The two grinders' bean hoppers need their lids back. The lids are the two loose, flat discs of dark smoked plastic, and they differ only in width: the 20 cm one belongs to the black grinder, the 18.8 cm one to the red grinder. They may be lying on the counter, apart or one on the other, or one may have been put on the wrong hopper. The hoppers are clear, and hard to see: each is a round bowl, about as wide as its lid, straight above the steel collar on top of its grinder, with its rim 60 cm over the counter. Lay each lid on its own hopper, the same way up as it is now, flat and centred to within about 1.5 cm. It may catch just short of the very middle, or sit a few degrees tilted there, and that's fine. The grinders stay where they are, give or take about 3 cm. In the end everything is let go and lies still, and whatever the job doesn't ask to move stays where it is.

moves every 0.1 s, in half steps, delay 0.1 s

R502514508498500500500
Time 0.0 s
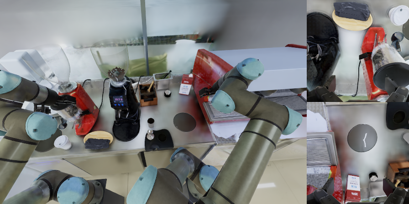C549 R576632376496590544400497496088 L382629364498588547400501494088

R504550532492498502500
R501604564484494501500
R486656587478492501500
R461692590474492497500
R440706579474492495500
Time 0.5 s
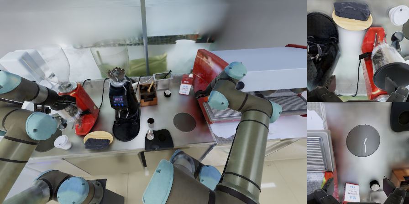C549 R575653388494594535400496493088 L382629364498588547400501494088

R427698558476492493500
R430664535482492493500
R449608515488496493500
R476548505494498498500
R494512502
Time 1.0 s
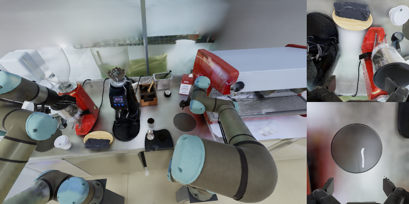C549 R561689398498598520401500488088 L382629364498588547400501494088

hold
hold
hold
R501508510
R500532534504500500500
R501566564506500500500
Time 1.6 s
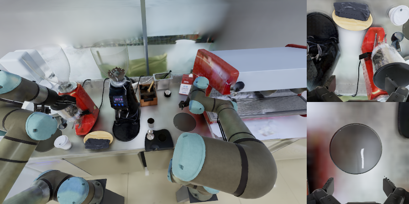C549 R561691399497598520401500488088 L382629364498588547400501494088

R496598586508500500500
R494622590508500500500
R488630585508500500500
R485628569508500502500
R484608549
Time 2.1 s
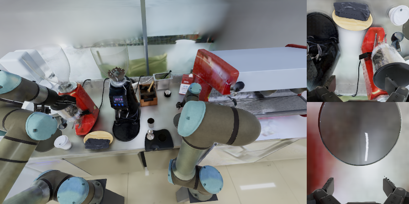C549 R560714418497596526401500488088 L382629364498588547400501494088

R489572529504500500500
R493532512
R498508504
hold
hold
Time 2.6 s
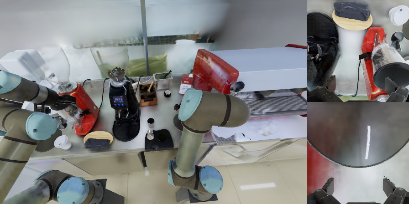C549 R559726423497596529401500489088 L382629364498588547400501494088

hold
R498510494
R499520490
R501528486
R501528486
R503518486
R501508486
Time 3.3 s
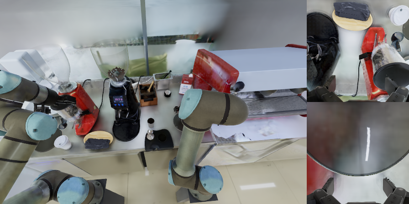C549 R559731421497596529401501488088 L382629364498588547400501494088

R503500478
R503498472
R506498466
R506500468
R506500466
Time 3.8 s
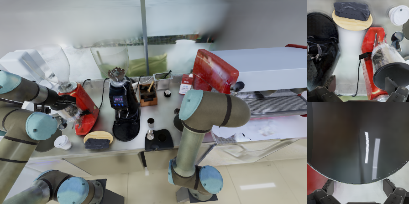C549 R559731416497596528401500488088 L382629364498588547400501494088

R503500472
R503498472
R503498472
R506498466
R506498466
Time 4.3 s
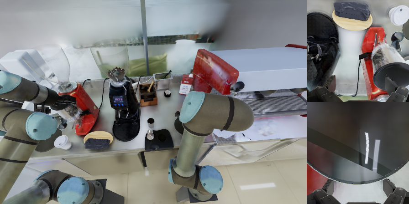C549 R560731409497596528401500488088 L382629364498588547400501494088

R506500466
R503500472
R503500472
R503498472
R504498468
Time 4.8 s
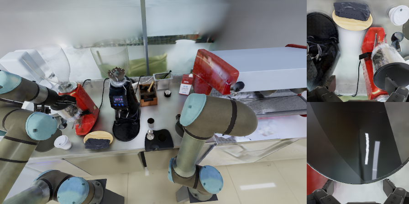C549 R561731402497596528401500488088 L382629364498588547400501494088

R504498468
R506500466
R505500472
R503500472
R503498470
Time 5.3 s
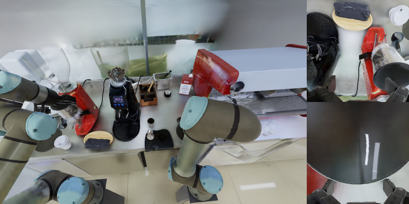C549 R562731395497596528401500488088 L382629364498588547400501494088

R504498466
R506498468
R504500468
R503500472
R503500472
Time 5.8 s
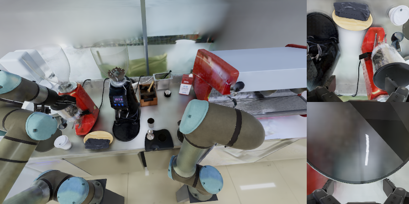C549 R563731388497596528401500488088 L382629364498588547400501494088

R503500470
R504500466
R504500466
R506498468
R503498472
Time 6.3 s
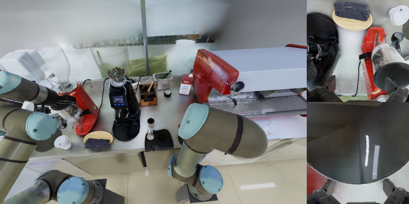C549 R563731381497596528401500488088 L382629364498588547400501494088

R503500484
R500500494
R502464498500500504500
R502424496500500508500
R509416484501502518495
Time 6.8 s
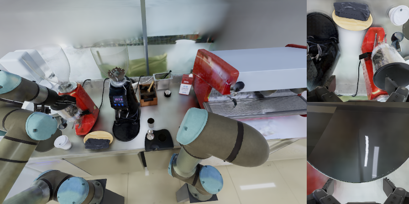C549 R564728377496596528401499488088 L382629364498588547400501494088

R513438473501504528495
R518458461500504536491
R518460459500504538495
R518462459502504538490
R518462459502506538495
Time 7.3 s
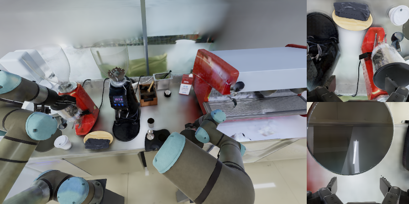C549 R567715370473592528404475491078 L382629364498588547400501494088

R518462459500506538490
R520460459500504538495
R520462459500504540490
R520462457502504540495
R520462457500506540491
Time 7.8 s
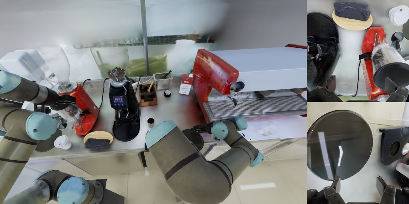C549 R571706360447579530416446494065 L382629364498588547400501494088

R520462457500506538495
R520462457500504538491
R518462457500504538495
R520462457500504538490
R520462457500506538495
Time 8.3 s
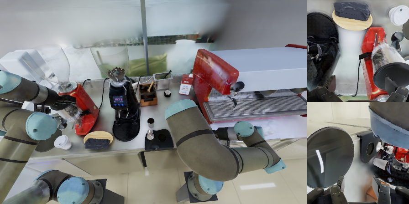C549 R575698350426559532437423497054 L382629364498588547400501494088

R513476473501504524495
R504490490500502510500
hold
hold
hold
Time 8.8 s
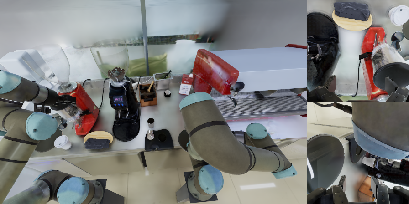C549 R577694346419549534448415499049 L382629364498588547400501494088

R504502500500500502500
R512510499500500506500
R522520495499502512500
R532532492499502520500
R539544488499502524500
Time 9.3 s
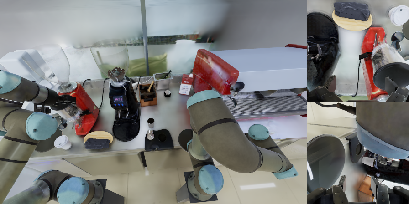C549 R579696346417545534452412499049 L382629364498588547400501494088

R541556484499502530500
R537566482498504532500
R531572482498504534500
R523576481498504532500
R515578479500504532500
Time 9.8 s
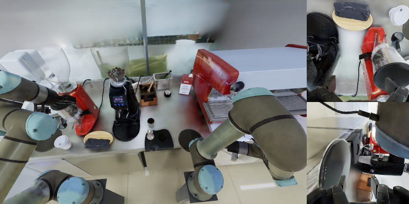C549 R587710342410524536475403501049 L382629364498588547400501494088

R507574480502504532500
R499568482503504528500
R495556486501504524500
R493544490501504518500
R494526494501502512500
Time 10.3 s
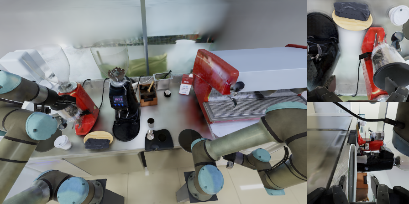C549 R588725338408503539497400501049 L382629364498588547400501494088

R496512498
hold
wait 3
R490500503
R478502509
R467500512
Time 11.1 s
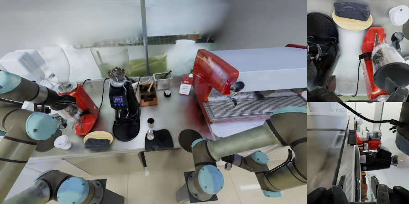C549 R587728338408500539500400500049 L382629364498588547400501494088

R469500512
R471498513
R471500513
R469500514
R471500513
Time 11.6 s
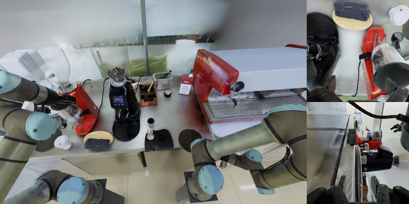C549 R580728341408500539500400500049 L382629364498588547400501494088

R482500507500500500460
R492498502500500500460
R498498500500500500460
R498498500500500500470
R500500500500500500485
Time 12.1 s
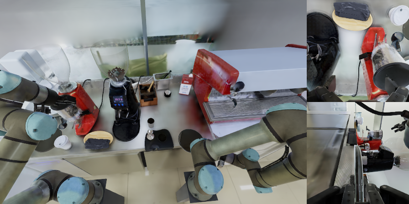C549 R577728342408500539500400500015 L382629364498588547400501494088

R500500500500500500486
R500500500500500500486
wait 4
R493454512
R487410523
R466386546
R451398560
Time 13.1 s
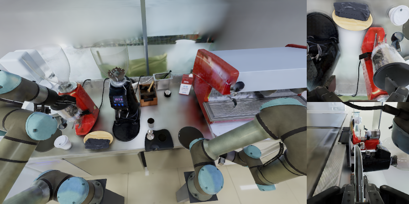C549 R575718345408500539500400500015 L382629364498588547400501494088

R438404569
R441404567
R437402559
R435402551
R430402533
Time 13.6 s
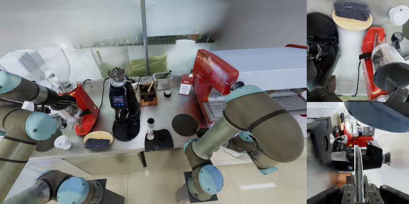C549 R562695359408499539501400500015 L382629364498588547400501494088

R427400520
R420398504500502500490
R416398498500504500490
R416400492
R416398492500504500490
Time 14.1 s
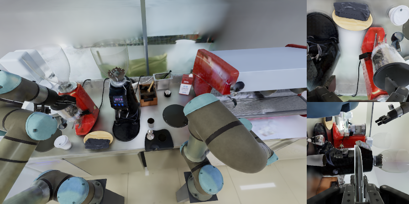C549 R544672362409500541501400500015 L382629364498588547400501494088

R416398490
R416398492500504498490
R418398492
R416398492500504500490
R416396490
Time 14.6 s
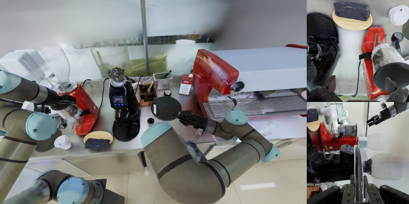C549 R525648360410500543500400500015 L382629364498588547400501494088

R416398490
R418396492500502498490
R416398492
R416396492500504500490
R416398490
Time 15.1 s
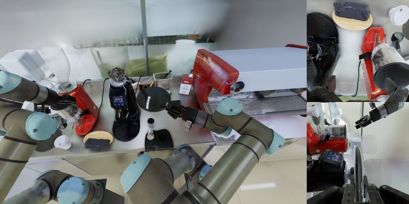C549 R506625358411500545500400500015 L382629364498588547400501494088

R418398490500504500490
R416398490
R416396490500504500490
R416396490
R418400494498504498490
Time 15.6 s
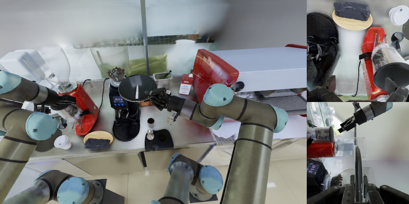C549 R487601356412500547500400500015 L382629364498588547400501494088

R416396492
R416398492500504500490
R416398492
R416398490
R416398492498502500490
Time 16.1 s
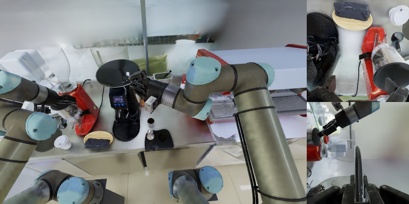C549 R468577354413500550500400500015 L382629364498588547400501494088

R414398492498504500490
R414398492
R446436493
R478474497
hold
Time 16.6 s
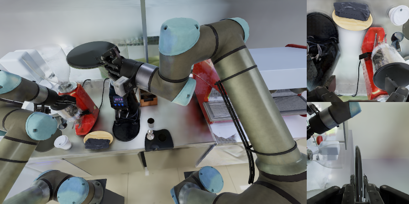C549 R451557352414500551500400500015 L382629364498588547400501494088

hold
hold
R494498508
R477492527502500500490
R451484554
R422478580504500502490
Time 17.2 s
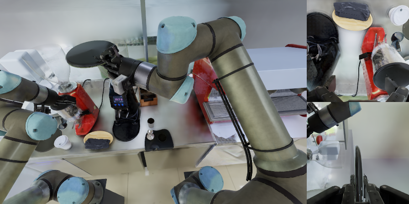C549 R449557355414500551500400500015 L382629364498588547400501494088

R393480599
R368490610504500504490
R346504610504498506490
R331522606504498506490
R321540595502498506490
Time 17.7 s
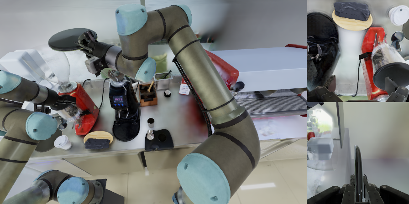C549 R422554378414496551503400497015 L382629364498588547400501494088

R318556581
R327568561502500504490
R342572542502500504490
R366570527502498506490
R397556515
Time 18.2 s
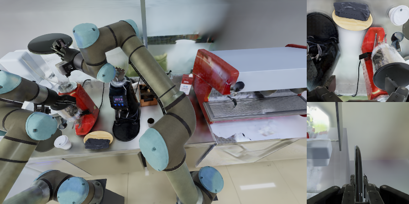C549 R383567393414492550507400496015 L382629364498588547400501494088

R436540507
R472518501
R492506500
hold
hold
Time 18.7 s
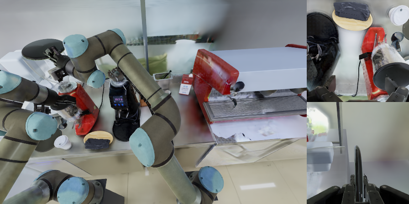C549 R372574395414491550508400496015 L382629364498588547400501494088

hold
hold
R496514500
R494524502
R494530502
R498518500
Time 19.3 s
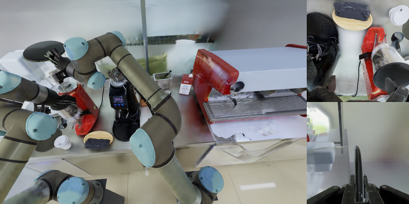C549 R371577395414491550508400496015 L382629364498588547400501494088

R500512500
R502502498502500500530
R502498498502500500530
R502496498500500500530
R502498500500500500518
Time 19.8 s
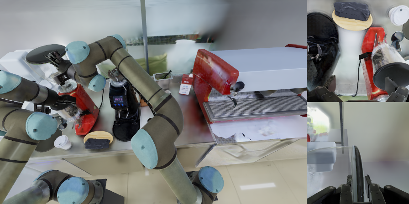C549 R371579395414491549508400495032 L382629364498588547400501494088

R502498500500500500505
hold
hold
hold
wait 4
R512500501502500504522
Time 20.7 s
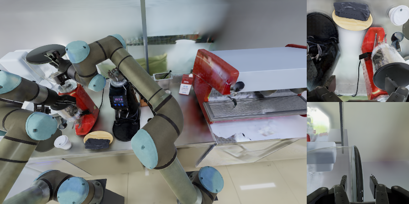C549 R371579395414491549508400495044 L382629364498588547400501494088

R524500501504500508522
R532502500505500510521
R532502500505500510508
R532504502505500510522
R532502502505500510522
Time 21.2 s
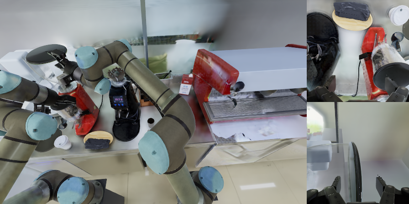C549 R377579395414484549514401492067 L382629364498588547400501494088

R530502501505500510521
R528504501506500508507
R520502501504500506500
R510502500539512480500
R502502500574522458500
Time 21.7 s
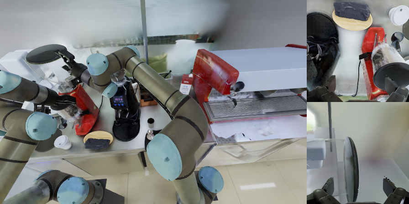C549 R383579396416476548519403486088 L382629364498588547400501494088

R500504500603530439500
R498504498601528441500
R498504498603530439500
R498502500601530441500
R498502498603530441500
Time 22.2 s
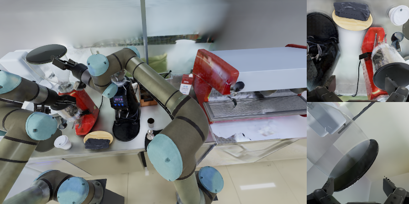C549 R383579396416476549472443423088 L382629364498588547400501494088

R498502498601528441500
R490504501564518461500
R486502507527508483500
R479504511
R482506509
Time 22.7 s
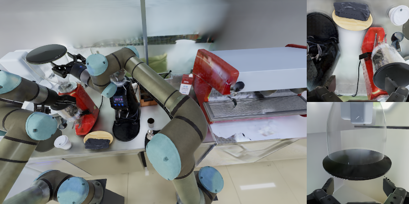C549 R382579397416476549450500414088 L382629364498588547400501494088

R482506509
R484506507
R484506507
R486506505
R488506505
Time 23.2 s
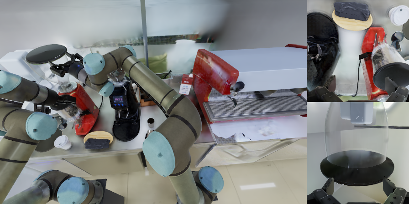C549 R379579399416476549450500414088 L382629364498588547400501494088

R488506503
R490506503
R490506503
R490506503
R490506503
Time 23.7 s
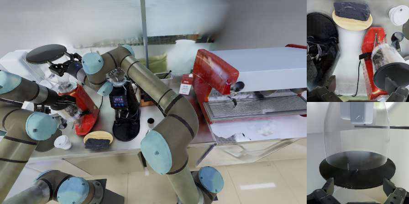C549 R377579400416476549450500414088 L382629364498588547400501494088

R492506504
R492506504
R492504504
R492504502
R492506502
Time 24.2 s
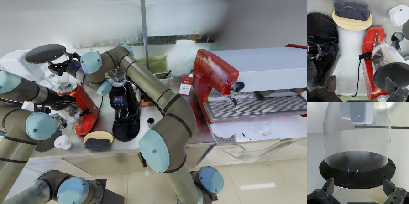C549 R376579400416476549450500414088 L382629364498588547400501494088

R492506502
R492506504
R492506502
R492506502
R492506502
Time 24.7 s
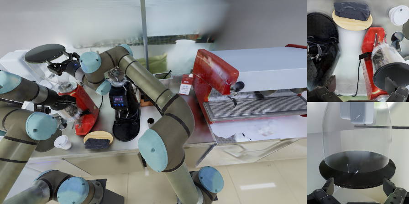C549 R375579401416476549450500414088 L382629364498588547400501494088

R494506502
R496506502
R496506500
R496506500
R496506500
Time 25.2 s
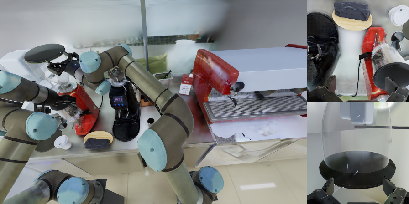C549 R374579401416476549450500414088 L382629364498588547400501494088

R498504500
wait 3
R498502500
R496502502
R494500504
R496498504
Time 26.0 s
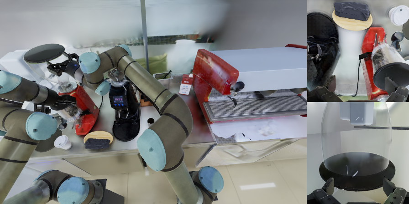C549 R373580401416476549450500414088 L382629364498588547400501494088

R496498502
R496500502
R494500504
R496500504
R496498502
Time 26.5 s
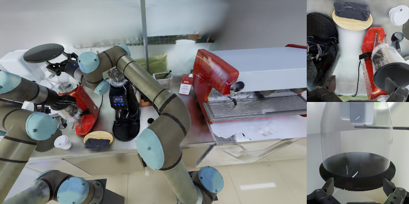C549 R372580402416476549450500414088 L382629364498588547400501494088

R496498502
R494498504
R496500504
R496500502
R496500502
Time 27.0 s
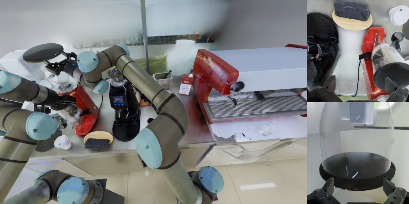C549 R371580403416476549450500414088 L382629364498588547400501494088

R494500504
R496498504
R496498502
R496498502
R494500504
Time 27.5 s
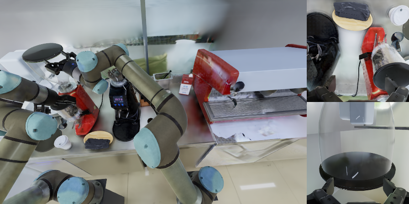C549 R370579403416476549450500414088 L382629364498588547400501494088

R500500500
R500500500
R504500498
R502498498
R504500498
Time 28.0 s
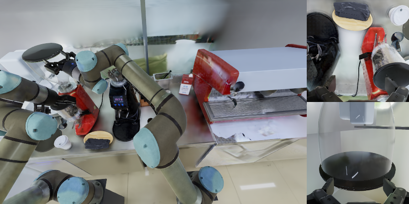C549 R370579403416476549450500414088 L382629364498588547400501494088

R506496498
R506496498
R516486493
R527478487
R556454471
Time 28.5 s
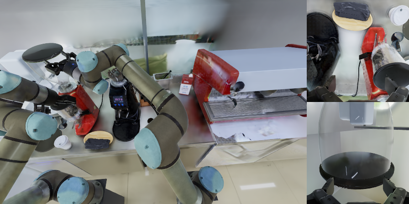C549 R371579402416477549450500414088 L382629364498588547400501494088

R574440462
R588428452
R586428452
R586428452
R584428452
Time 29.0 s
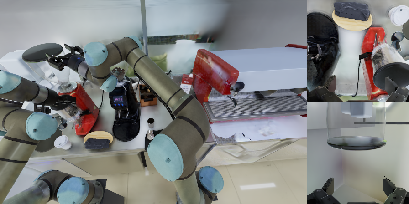C549 R388565393416477549450500414088 L382629364498588547400501494088

R556454471
R525480487
hold
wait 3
R527494515500504500500
R596482549500514500500
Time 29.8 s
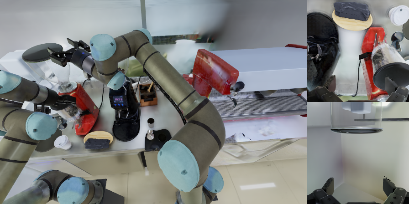C549 R397558388416476549449500414088 L382629364498588547400501494088

R692470588502528500500
R777466602502542498500
R699478564502530498500
R718486545500534498500
R751498531500540498500
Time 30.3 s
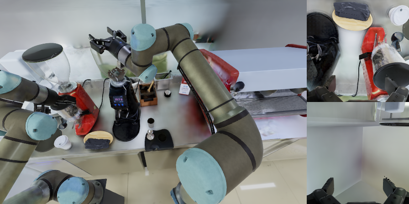C549 R439553404429477566432501427088 L382629364498588547400501494088

R721496523500536500500
R692508498502532498500
R683520483500534498500
R714528475500540498500
R627520474500526500500
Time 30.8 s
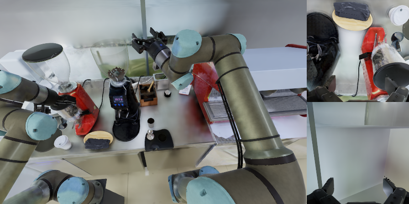C549 R490555406451477584413503450088 L382629364498588547400501494088

R555512489500510500500
R512502497
hold
hold
hold
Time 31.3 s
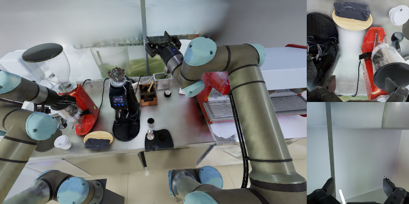C549 R501557404457477588410503457088 L382629364498588547400501494088

L498500502
L490498505498502502500
L475498513494504504500
L461496520492508506500
L447498527490510505500
L432500531488512507500
L416502534486512505500
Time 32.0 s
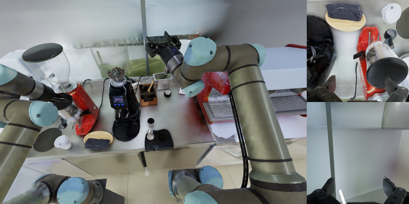C549 R501557404457477588410503457088 L375628368497590543400498499088

L402506535486514505500
L384510536488516501500
L368516531488516501500
L353520525490516500500
L343526514492516498500
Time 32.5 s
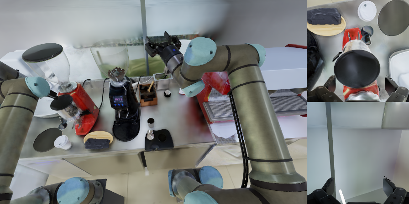C549 R501557404457477588410503457088 L349630376499594533401495511088

L332530504494518496500
L326536491496516494500
L325540479500516494500
L330542465502514494500
L340544456504512494500
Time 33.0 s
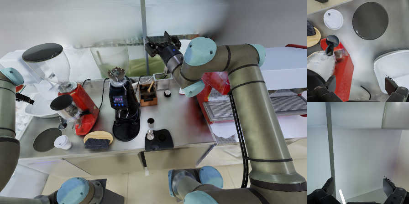C549 R501557404457477588410503457088 L311638375507595530403499524088

L354542451506510496500
L374540450506508496500
L396532453506508498500
L424524462504506498500
L453516476
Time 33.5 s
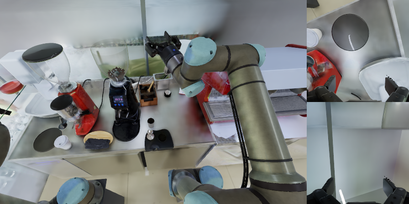C549 R501557404457477588410503457088 L281647364512593534405501532088

L480508491
L496502498
hold
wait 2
L504520508502504498500
L520574531506518492500
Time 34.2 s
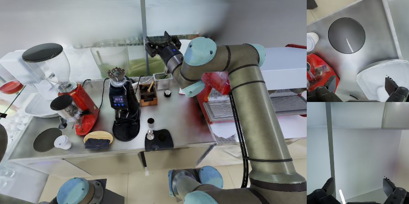C549 R501557404457477588410503457088 L277648362513593534405501533088

L545648558513538485500
L578710576519554477500
L608740574525560473500
L635748559531560472500
L646728535535556472500
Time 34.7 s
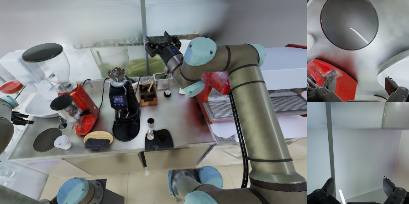C549 R501557404457477588410503457088 L292687375538584538423507563088

L646694513535546476500
L622644500529534479500
L584588494519520487500
L538538496508510494500
L510510499
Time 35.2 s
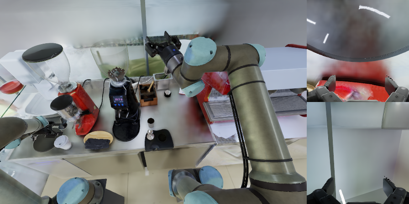C549 R501557404457477588410503457088 L318722378562567540445501584088

hold
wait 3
L500514498
L498524496
L498532494
L496532492
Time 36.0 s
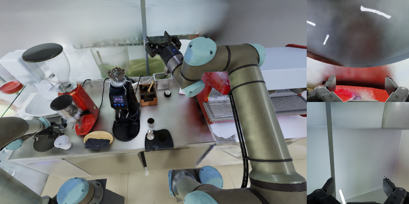C549 R501557404457477588410503457088 L319725378563567540446500584088

L493522490
L489510489
L485502481
L483500477
L481500471
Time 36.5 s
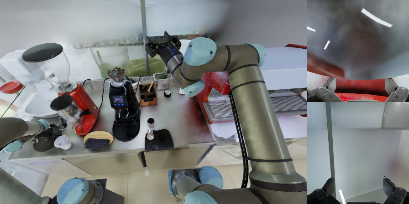C549 R501557404457477588410503457088 L317729375563567540446500584088

L479500473
L479498473
L487498481
L487498481
L485498479
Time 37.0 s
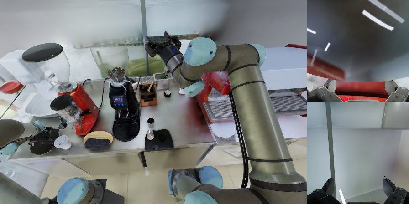C549 R501557404457477588410503457088 L313729369563567540446501584088

L479498473
L481498473
L479498473
L487498481
L485498481
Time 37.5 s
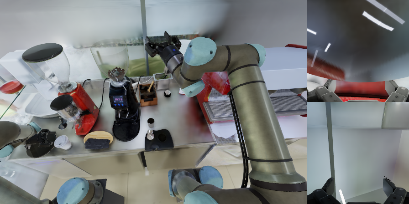C549 R501557404457477588410503457088 L309729364563567540446500584088

L485500479
L479498471
L481500471
L481500471
L487500481
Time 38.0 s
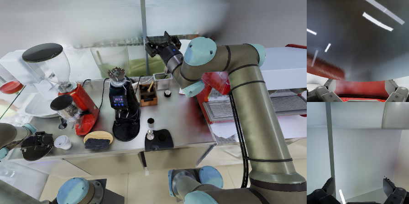C549 R501557404457477588410503457088 L306728359563567540446500584088

L487500481
L485500479
L481502473
L481502471
L481502471
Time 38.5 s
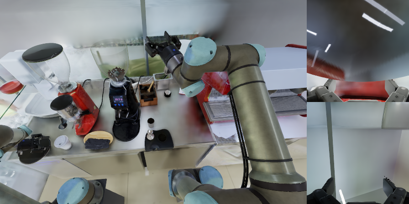C549 R501557404457477588410503457088 L302728354563567540446500584088

L487500479
L494500492
hold
L502458494502498500500
L507414488504496500500
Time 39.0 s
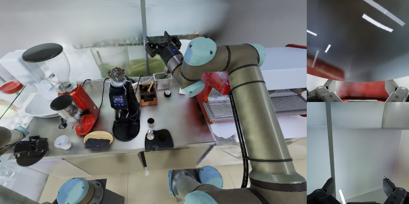C549 R501557404457477588410503457088 L300728351563567540446500584088

L516394461516490507493
L525410433526484509493
L532422412531478514487
L532420412531476512493
L532422412531476514487
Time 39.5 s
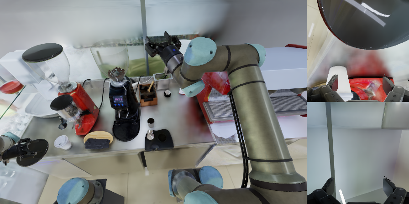C549 R501557404457477588410503457088 L305708338554563557438484577078

L530422411533478514493
L533422410533478514487
L533422410533478514494
L533422410531476512487
L533422410531478514493
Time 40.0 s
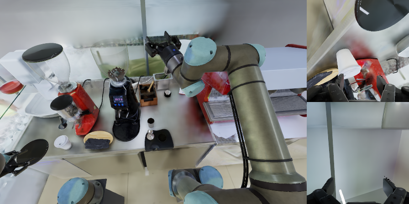C549 R501557404457477588410503457088 L312691318535549579428460557062

L533422410531478512487
L533424410533478514493
L521452443522484509494
L509480476508494504500
hold
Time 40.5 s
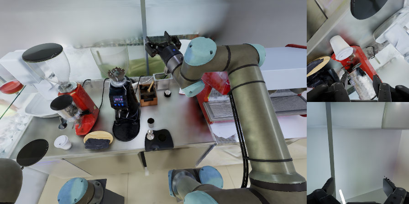C549 R501557404457477588410503457088 L318676300518533593425443535049

hold
hold
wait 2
L498500504504500502500
L496502508508500504500
L493506514514502509500
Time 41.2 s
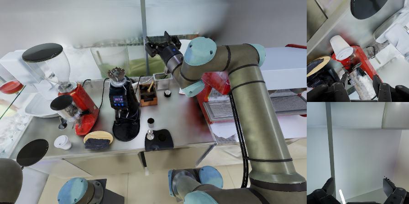C549 R501557404457477588410503457088 L318676301519532593426443535049

L493510518515502511500
L489512521519502513500
L487514521521500513500
L483516523523498517500
L481520523525496519500
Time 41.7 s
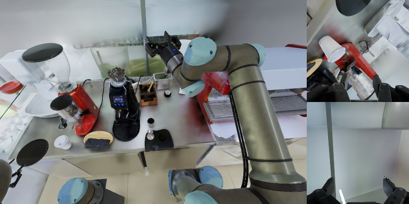C549 R501557404457477588410503457088 L316678305517520596432431526049

L475524525525494521500
L471528523525492521500
L469532522525488523500
L467536520523484525500
L465542518521480527500
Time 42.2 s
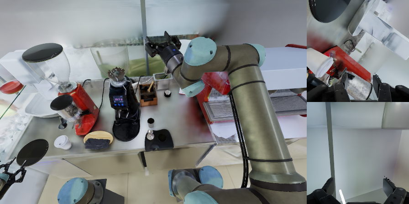C549 R501557404457477588410503457088 L309684310508503600445417507049

L463546514517478527500
L463552512513476527500
L464558508509474526500
L464562506505472526500
L466568502501472524500
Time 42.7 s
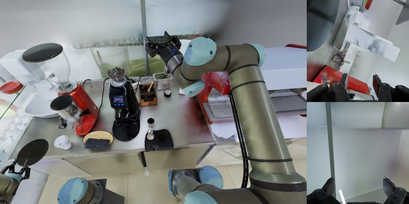C549 R501557404457477588410503457088 L301695313490492599465407489049

L468570500497472522500
L472572497493472522500
L476572495489474521500
L480572493487476519500
L484570491487478517500
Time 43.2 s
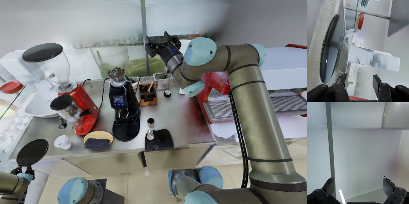C549 R501557404457477588410503457088 L294711313470492595485402487049

L489566489487480515500
L491558490485484513500
L494550492485486511500
L496542492488490507500
L498532494492492506500
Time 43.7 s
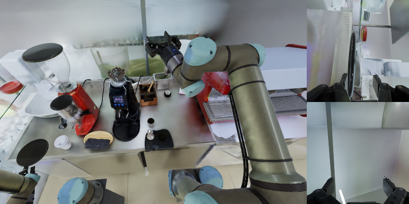C549 R501557404457477588410503457088 L291724311458498591498400497049

L500520496496496504500
L500508498
hold
hold
hold
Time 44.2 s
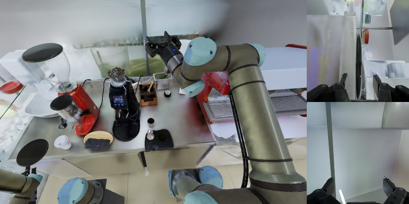C549 R501557404457477588410503457088 L291727310455500589500400500049

hold
L496502510
L489502521
L485500529
L485500529
L485500527
L485500527
L485500527
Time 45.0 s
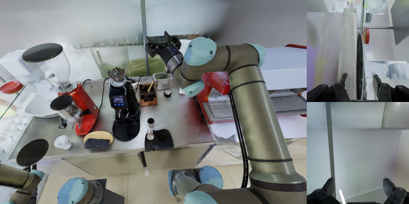C549 R501557404457477588410503457088 L288728316455500589500400500049

L485500529
L485500529
L491498520500500500460
L496500508500500500460
L498498500500500500460
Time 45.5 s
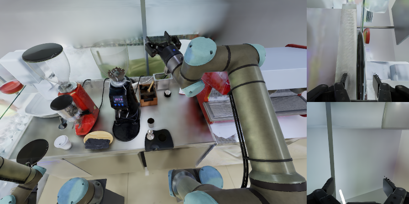C549 R501557404457477588410503457088 L286728322455500589500400500041

L498498500500500500466
L498498500500500500481
L498498500500500500486
L498498500500500500486
L500498500500500500486
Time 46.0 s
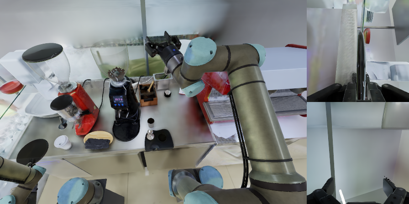C549 R501557404457477588410503457088 L285728322455500589499400500015

hold
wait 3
L506452498
L512406497
L532372496500502500490
L548378498500504500490
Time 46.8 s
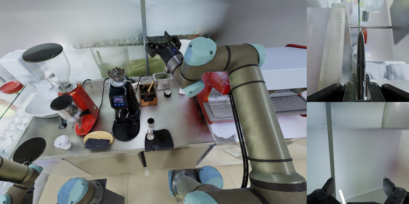C549 R501557404457477588410503457088 L287717321455500589500400500015

L560380499500506500490
L560382501500506500490
L560382499500506500490
L558382501
L558380501500506500490
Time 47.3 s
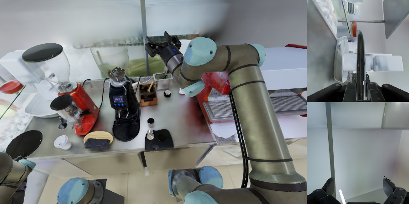C549 R501557404457477588410503457088 L300689321459500591499400500015

L558380501
L560380501500506500490
L560380501500506502490
L560382503500508502490
L562384507500510500490
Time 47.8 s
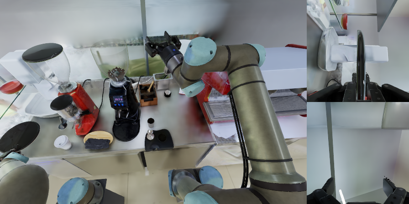C549 R501557404457477588410503457088 L313662321463500593500400500015

L567388513500512500490
L569390515500514500490
L573392520500516500490
L575396524500516500490
L581400530500520500490
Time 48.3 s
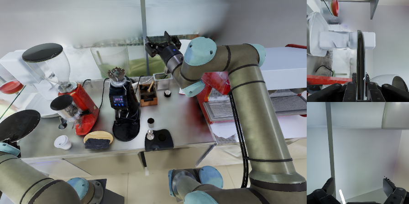C549 R501557404457477588410503457088 L329637324473500596500400500015

L582402532500522500490
L584404536500524500490
L588406538500524500490
L588408540500526500490
L590408541500526500490
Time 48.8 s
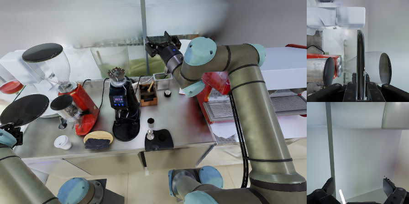C549 R501557404457477588410503457088 L349615332490500600500400500015

L588408540500526500490
L590408541500526500490
L588408540500528500490
L590408541500528500490
L590408541500526500490
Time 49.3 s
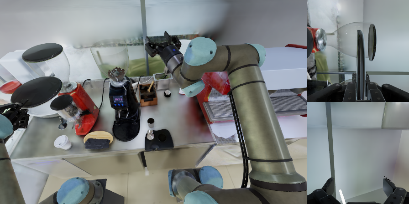C549 R501557404457477588410503457088 L369593341512500599500400500015

L590410543500526500490
L590410541500526500490
L588410540500526500490
L590410543500526500490
L590410543500526500490
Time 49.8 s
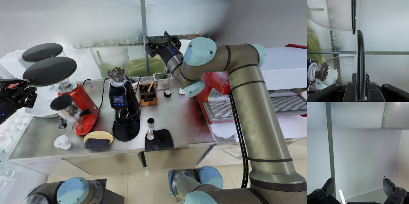C549 R501557404457477588410503457088 L390572350532500595500400500015

L557444527498516500490
L523478513498508500490
hold
hold
hold
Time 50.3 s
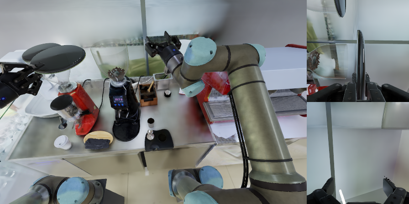C549 R501557404457477588410503457088 L399563354541500591500400500015

hold
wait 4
L500500506
L503502522500498500490
L506504546500494500490
L512506571500492500490
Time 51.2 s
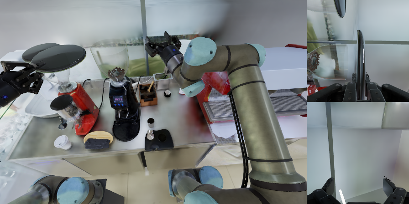C549 R501557404457477588410503457088 L399563357541500591500400500015

L522512589500490500490
L533514600500490500490
L547518602500488500490
L559520603500488500490
L573522596500488500490
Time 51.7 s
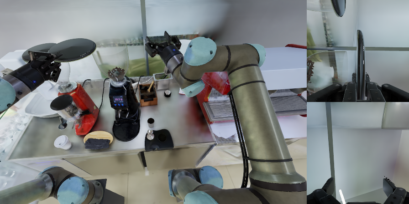C549 R501557404457477588410503457088 L406566377533500595500400500015

L582522584500488500490
L589524569500488500490
L587522554500488500490
L582522540500490500490
L571518526500492500490
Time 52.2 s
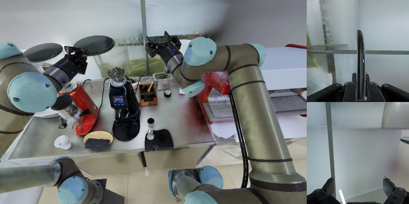C549 R501557404457477588410503457088 L425570394523500597500400500015

L555514515500494500490
L536510508
L516506503
L504502500
hold
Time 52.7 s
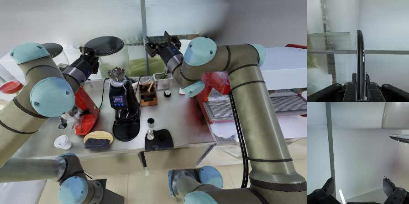C549 R501557404457477588410503457088 L434573397520500598500400500015

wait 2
L500512502
L502524506
L500530506
L500522504
L498514500
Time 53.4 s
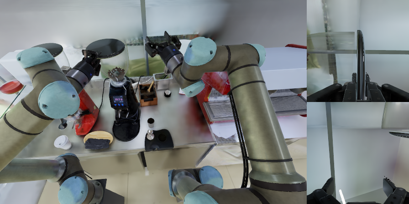C549 R501557404457477588410503457088 L434577398520500598500400500015

L500506500500500500530
L498502500500500500530
L498500500500500500530
L500500500500500500521
L500500500500500500509
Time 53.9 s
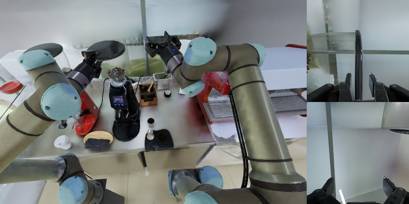C549 R501557404457477588410503457088 L434578398520500598500400500040

hold
hold
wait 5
L499500488506500498540
L495502476510500497540
L494504466514500497540
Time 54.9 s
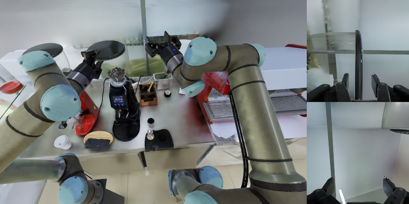C549 R501557404457477588410503457088 L434578397520498598500400498050

L494502468514500497532
L494502470514500499520
L493502474512500499509
L495502480508500498500
L499502490496506456500
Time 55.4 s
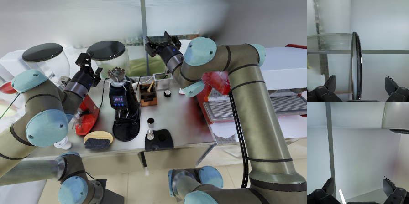C549 R501557404457477588410503457088 L433579390520487597497401488088

L500500496484512413500
L500500500476516381500
L500500500476516381500
L500500500476516381500
L502500500478518383500
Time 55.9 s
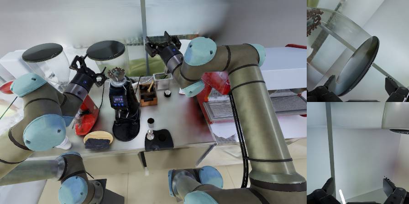C549 R501557404457477588410503457088 L432579390519486597431427503088

L500500498476518383500
L500500500476518383500
L502500506484510425500
L503498514496504468500
L505500518
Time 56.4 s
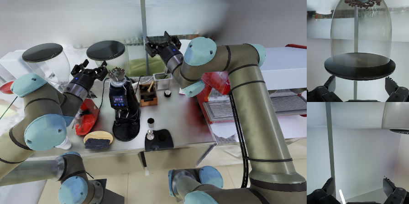C549 R501557404457477588410503457088 L433579390520486597402500520088

L503500518
L503502516
L503498514
L503498512
L503498510
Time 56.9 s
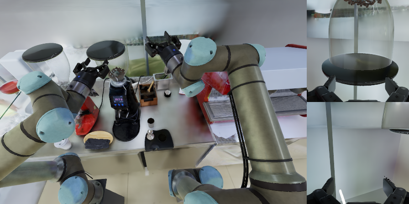C549 R501557404457477588410503457088 L433579394520486597402500520088

L501498510
L502498508
L502498508
L504498506
L502498508
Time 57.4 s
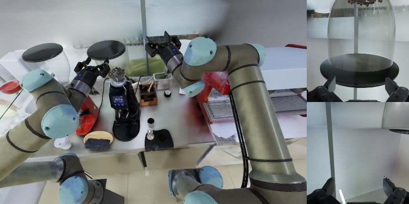C549 R501557404457477588410503457088 L434579396520486597402500520088

L502500506
L502500506
L502500506
L502500506
L502498506
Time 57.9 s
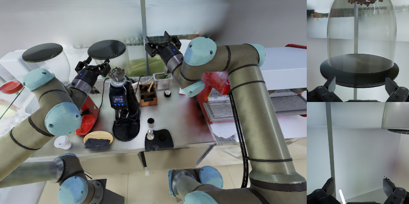C549 R501557404457477588410503457088 L434579397520486597402500520088

L502498506
L502498506
L502498506
L502498506
L502498506
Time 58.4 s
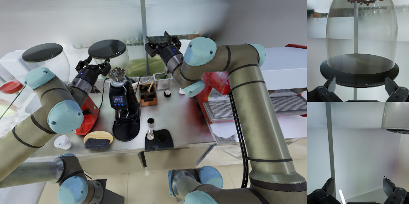C549 R501557404457477588410503457088 L434579398520486597402500520088

hold
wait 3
L500500502
L498500504
L498500504
L500500504
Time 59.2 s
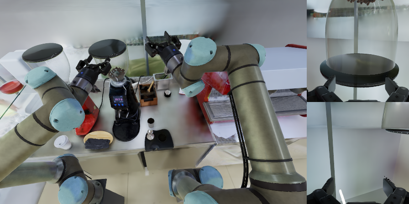C549 R501557404457477588410503457088 L434579399520485597402500520088

L502500504
L502500506
L502500506
L500500506
L500500504
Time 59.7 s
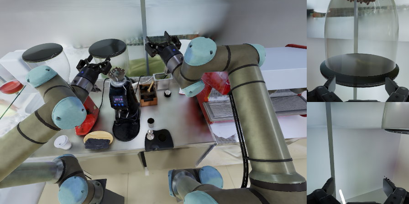C549 R501557404457477588410503457088 L434579401520485597402500520088

L500500504
L502500504
L502500506
L502500506
L502500506
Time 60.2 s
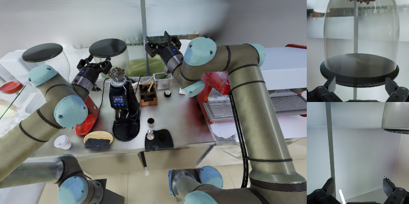C549 R501557404457477588410503457088 L435579402520485597402500520088

L502500506
L500500500
L500500500
L500500498
L500502496
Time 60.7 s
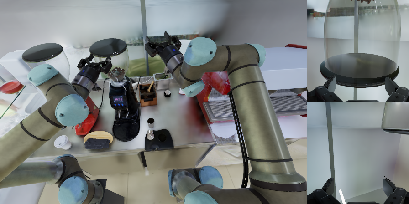C549 R501557404457477588410503457088 L435579402520485597402500520088

hold
L497492484
L493484472
L489460443
L484446423
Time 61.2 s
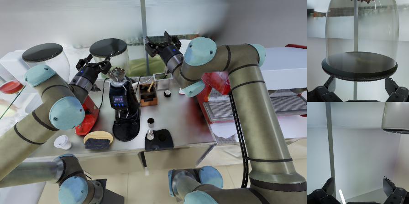C549 R501557404457477588410503457088 L434577398519486597402500520088

L483434409
L482436411
L489458443
L493482478
hold
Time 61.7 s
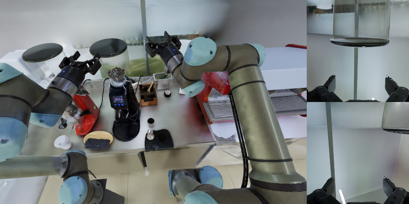C549 R501557404457477588410503457088 L431565382520485597402500520088

hold
hold
hold
hold
hold
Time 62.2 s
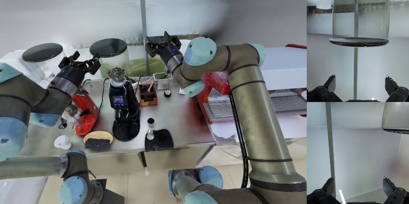C549 R501557404457477588410503457088 L431565382520485597402500520088

hold
hold
hold
hold
hold
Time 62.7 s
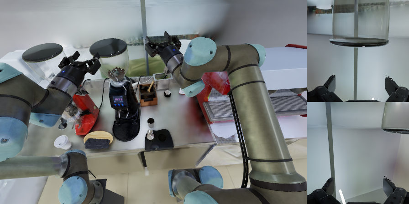C549 R501557404457477588410503457088 L431565382520485597402500520088

hold
hold
hold
hold
hold
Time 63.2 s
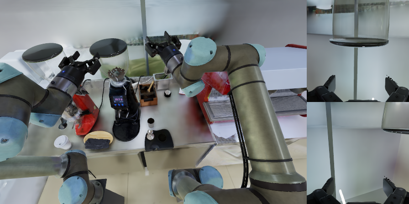C549 R501557404457477588410503457088 L431565382520485597402500520088

done
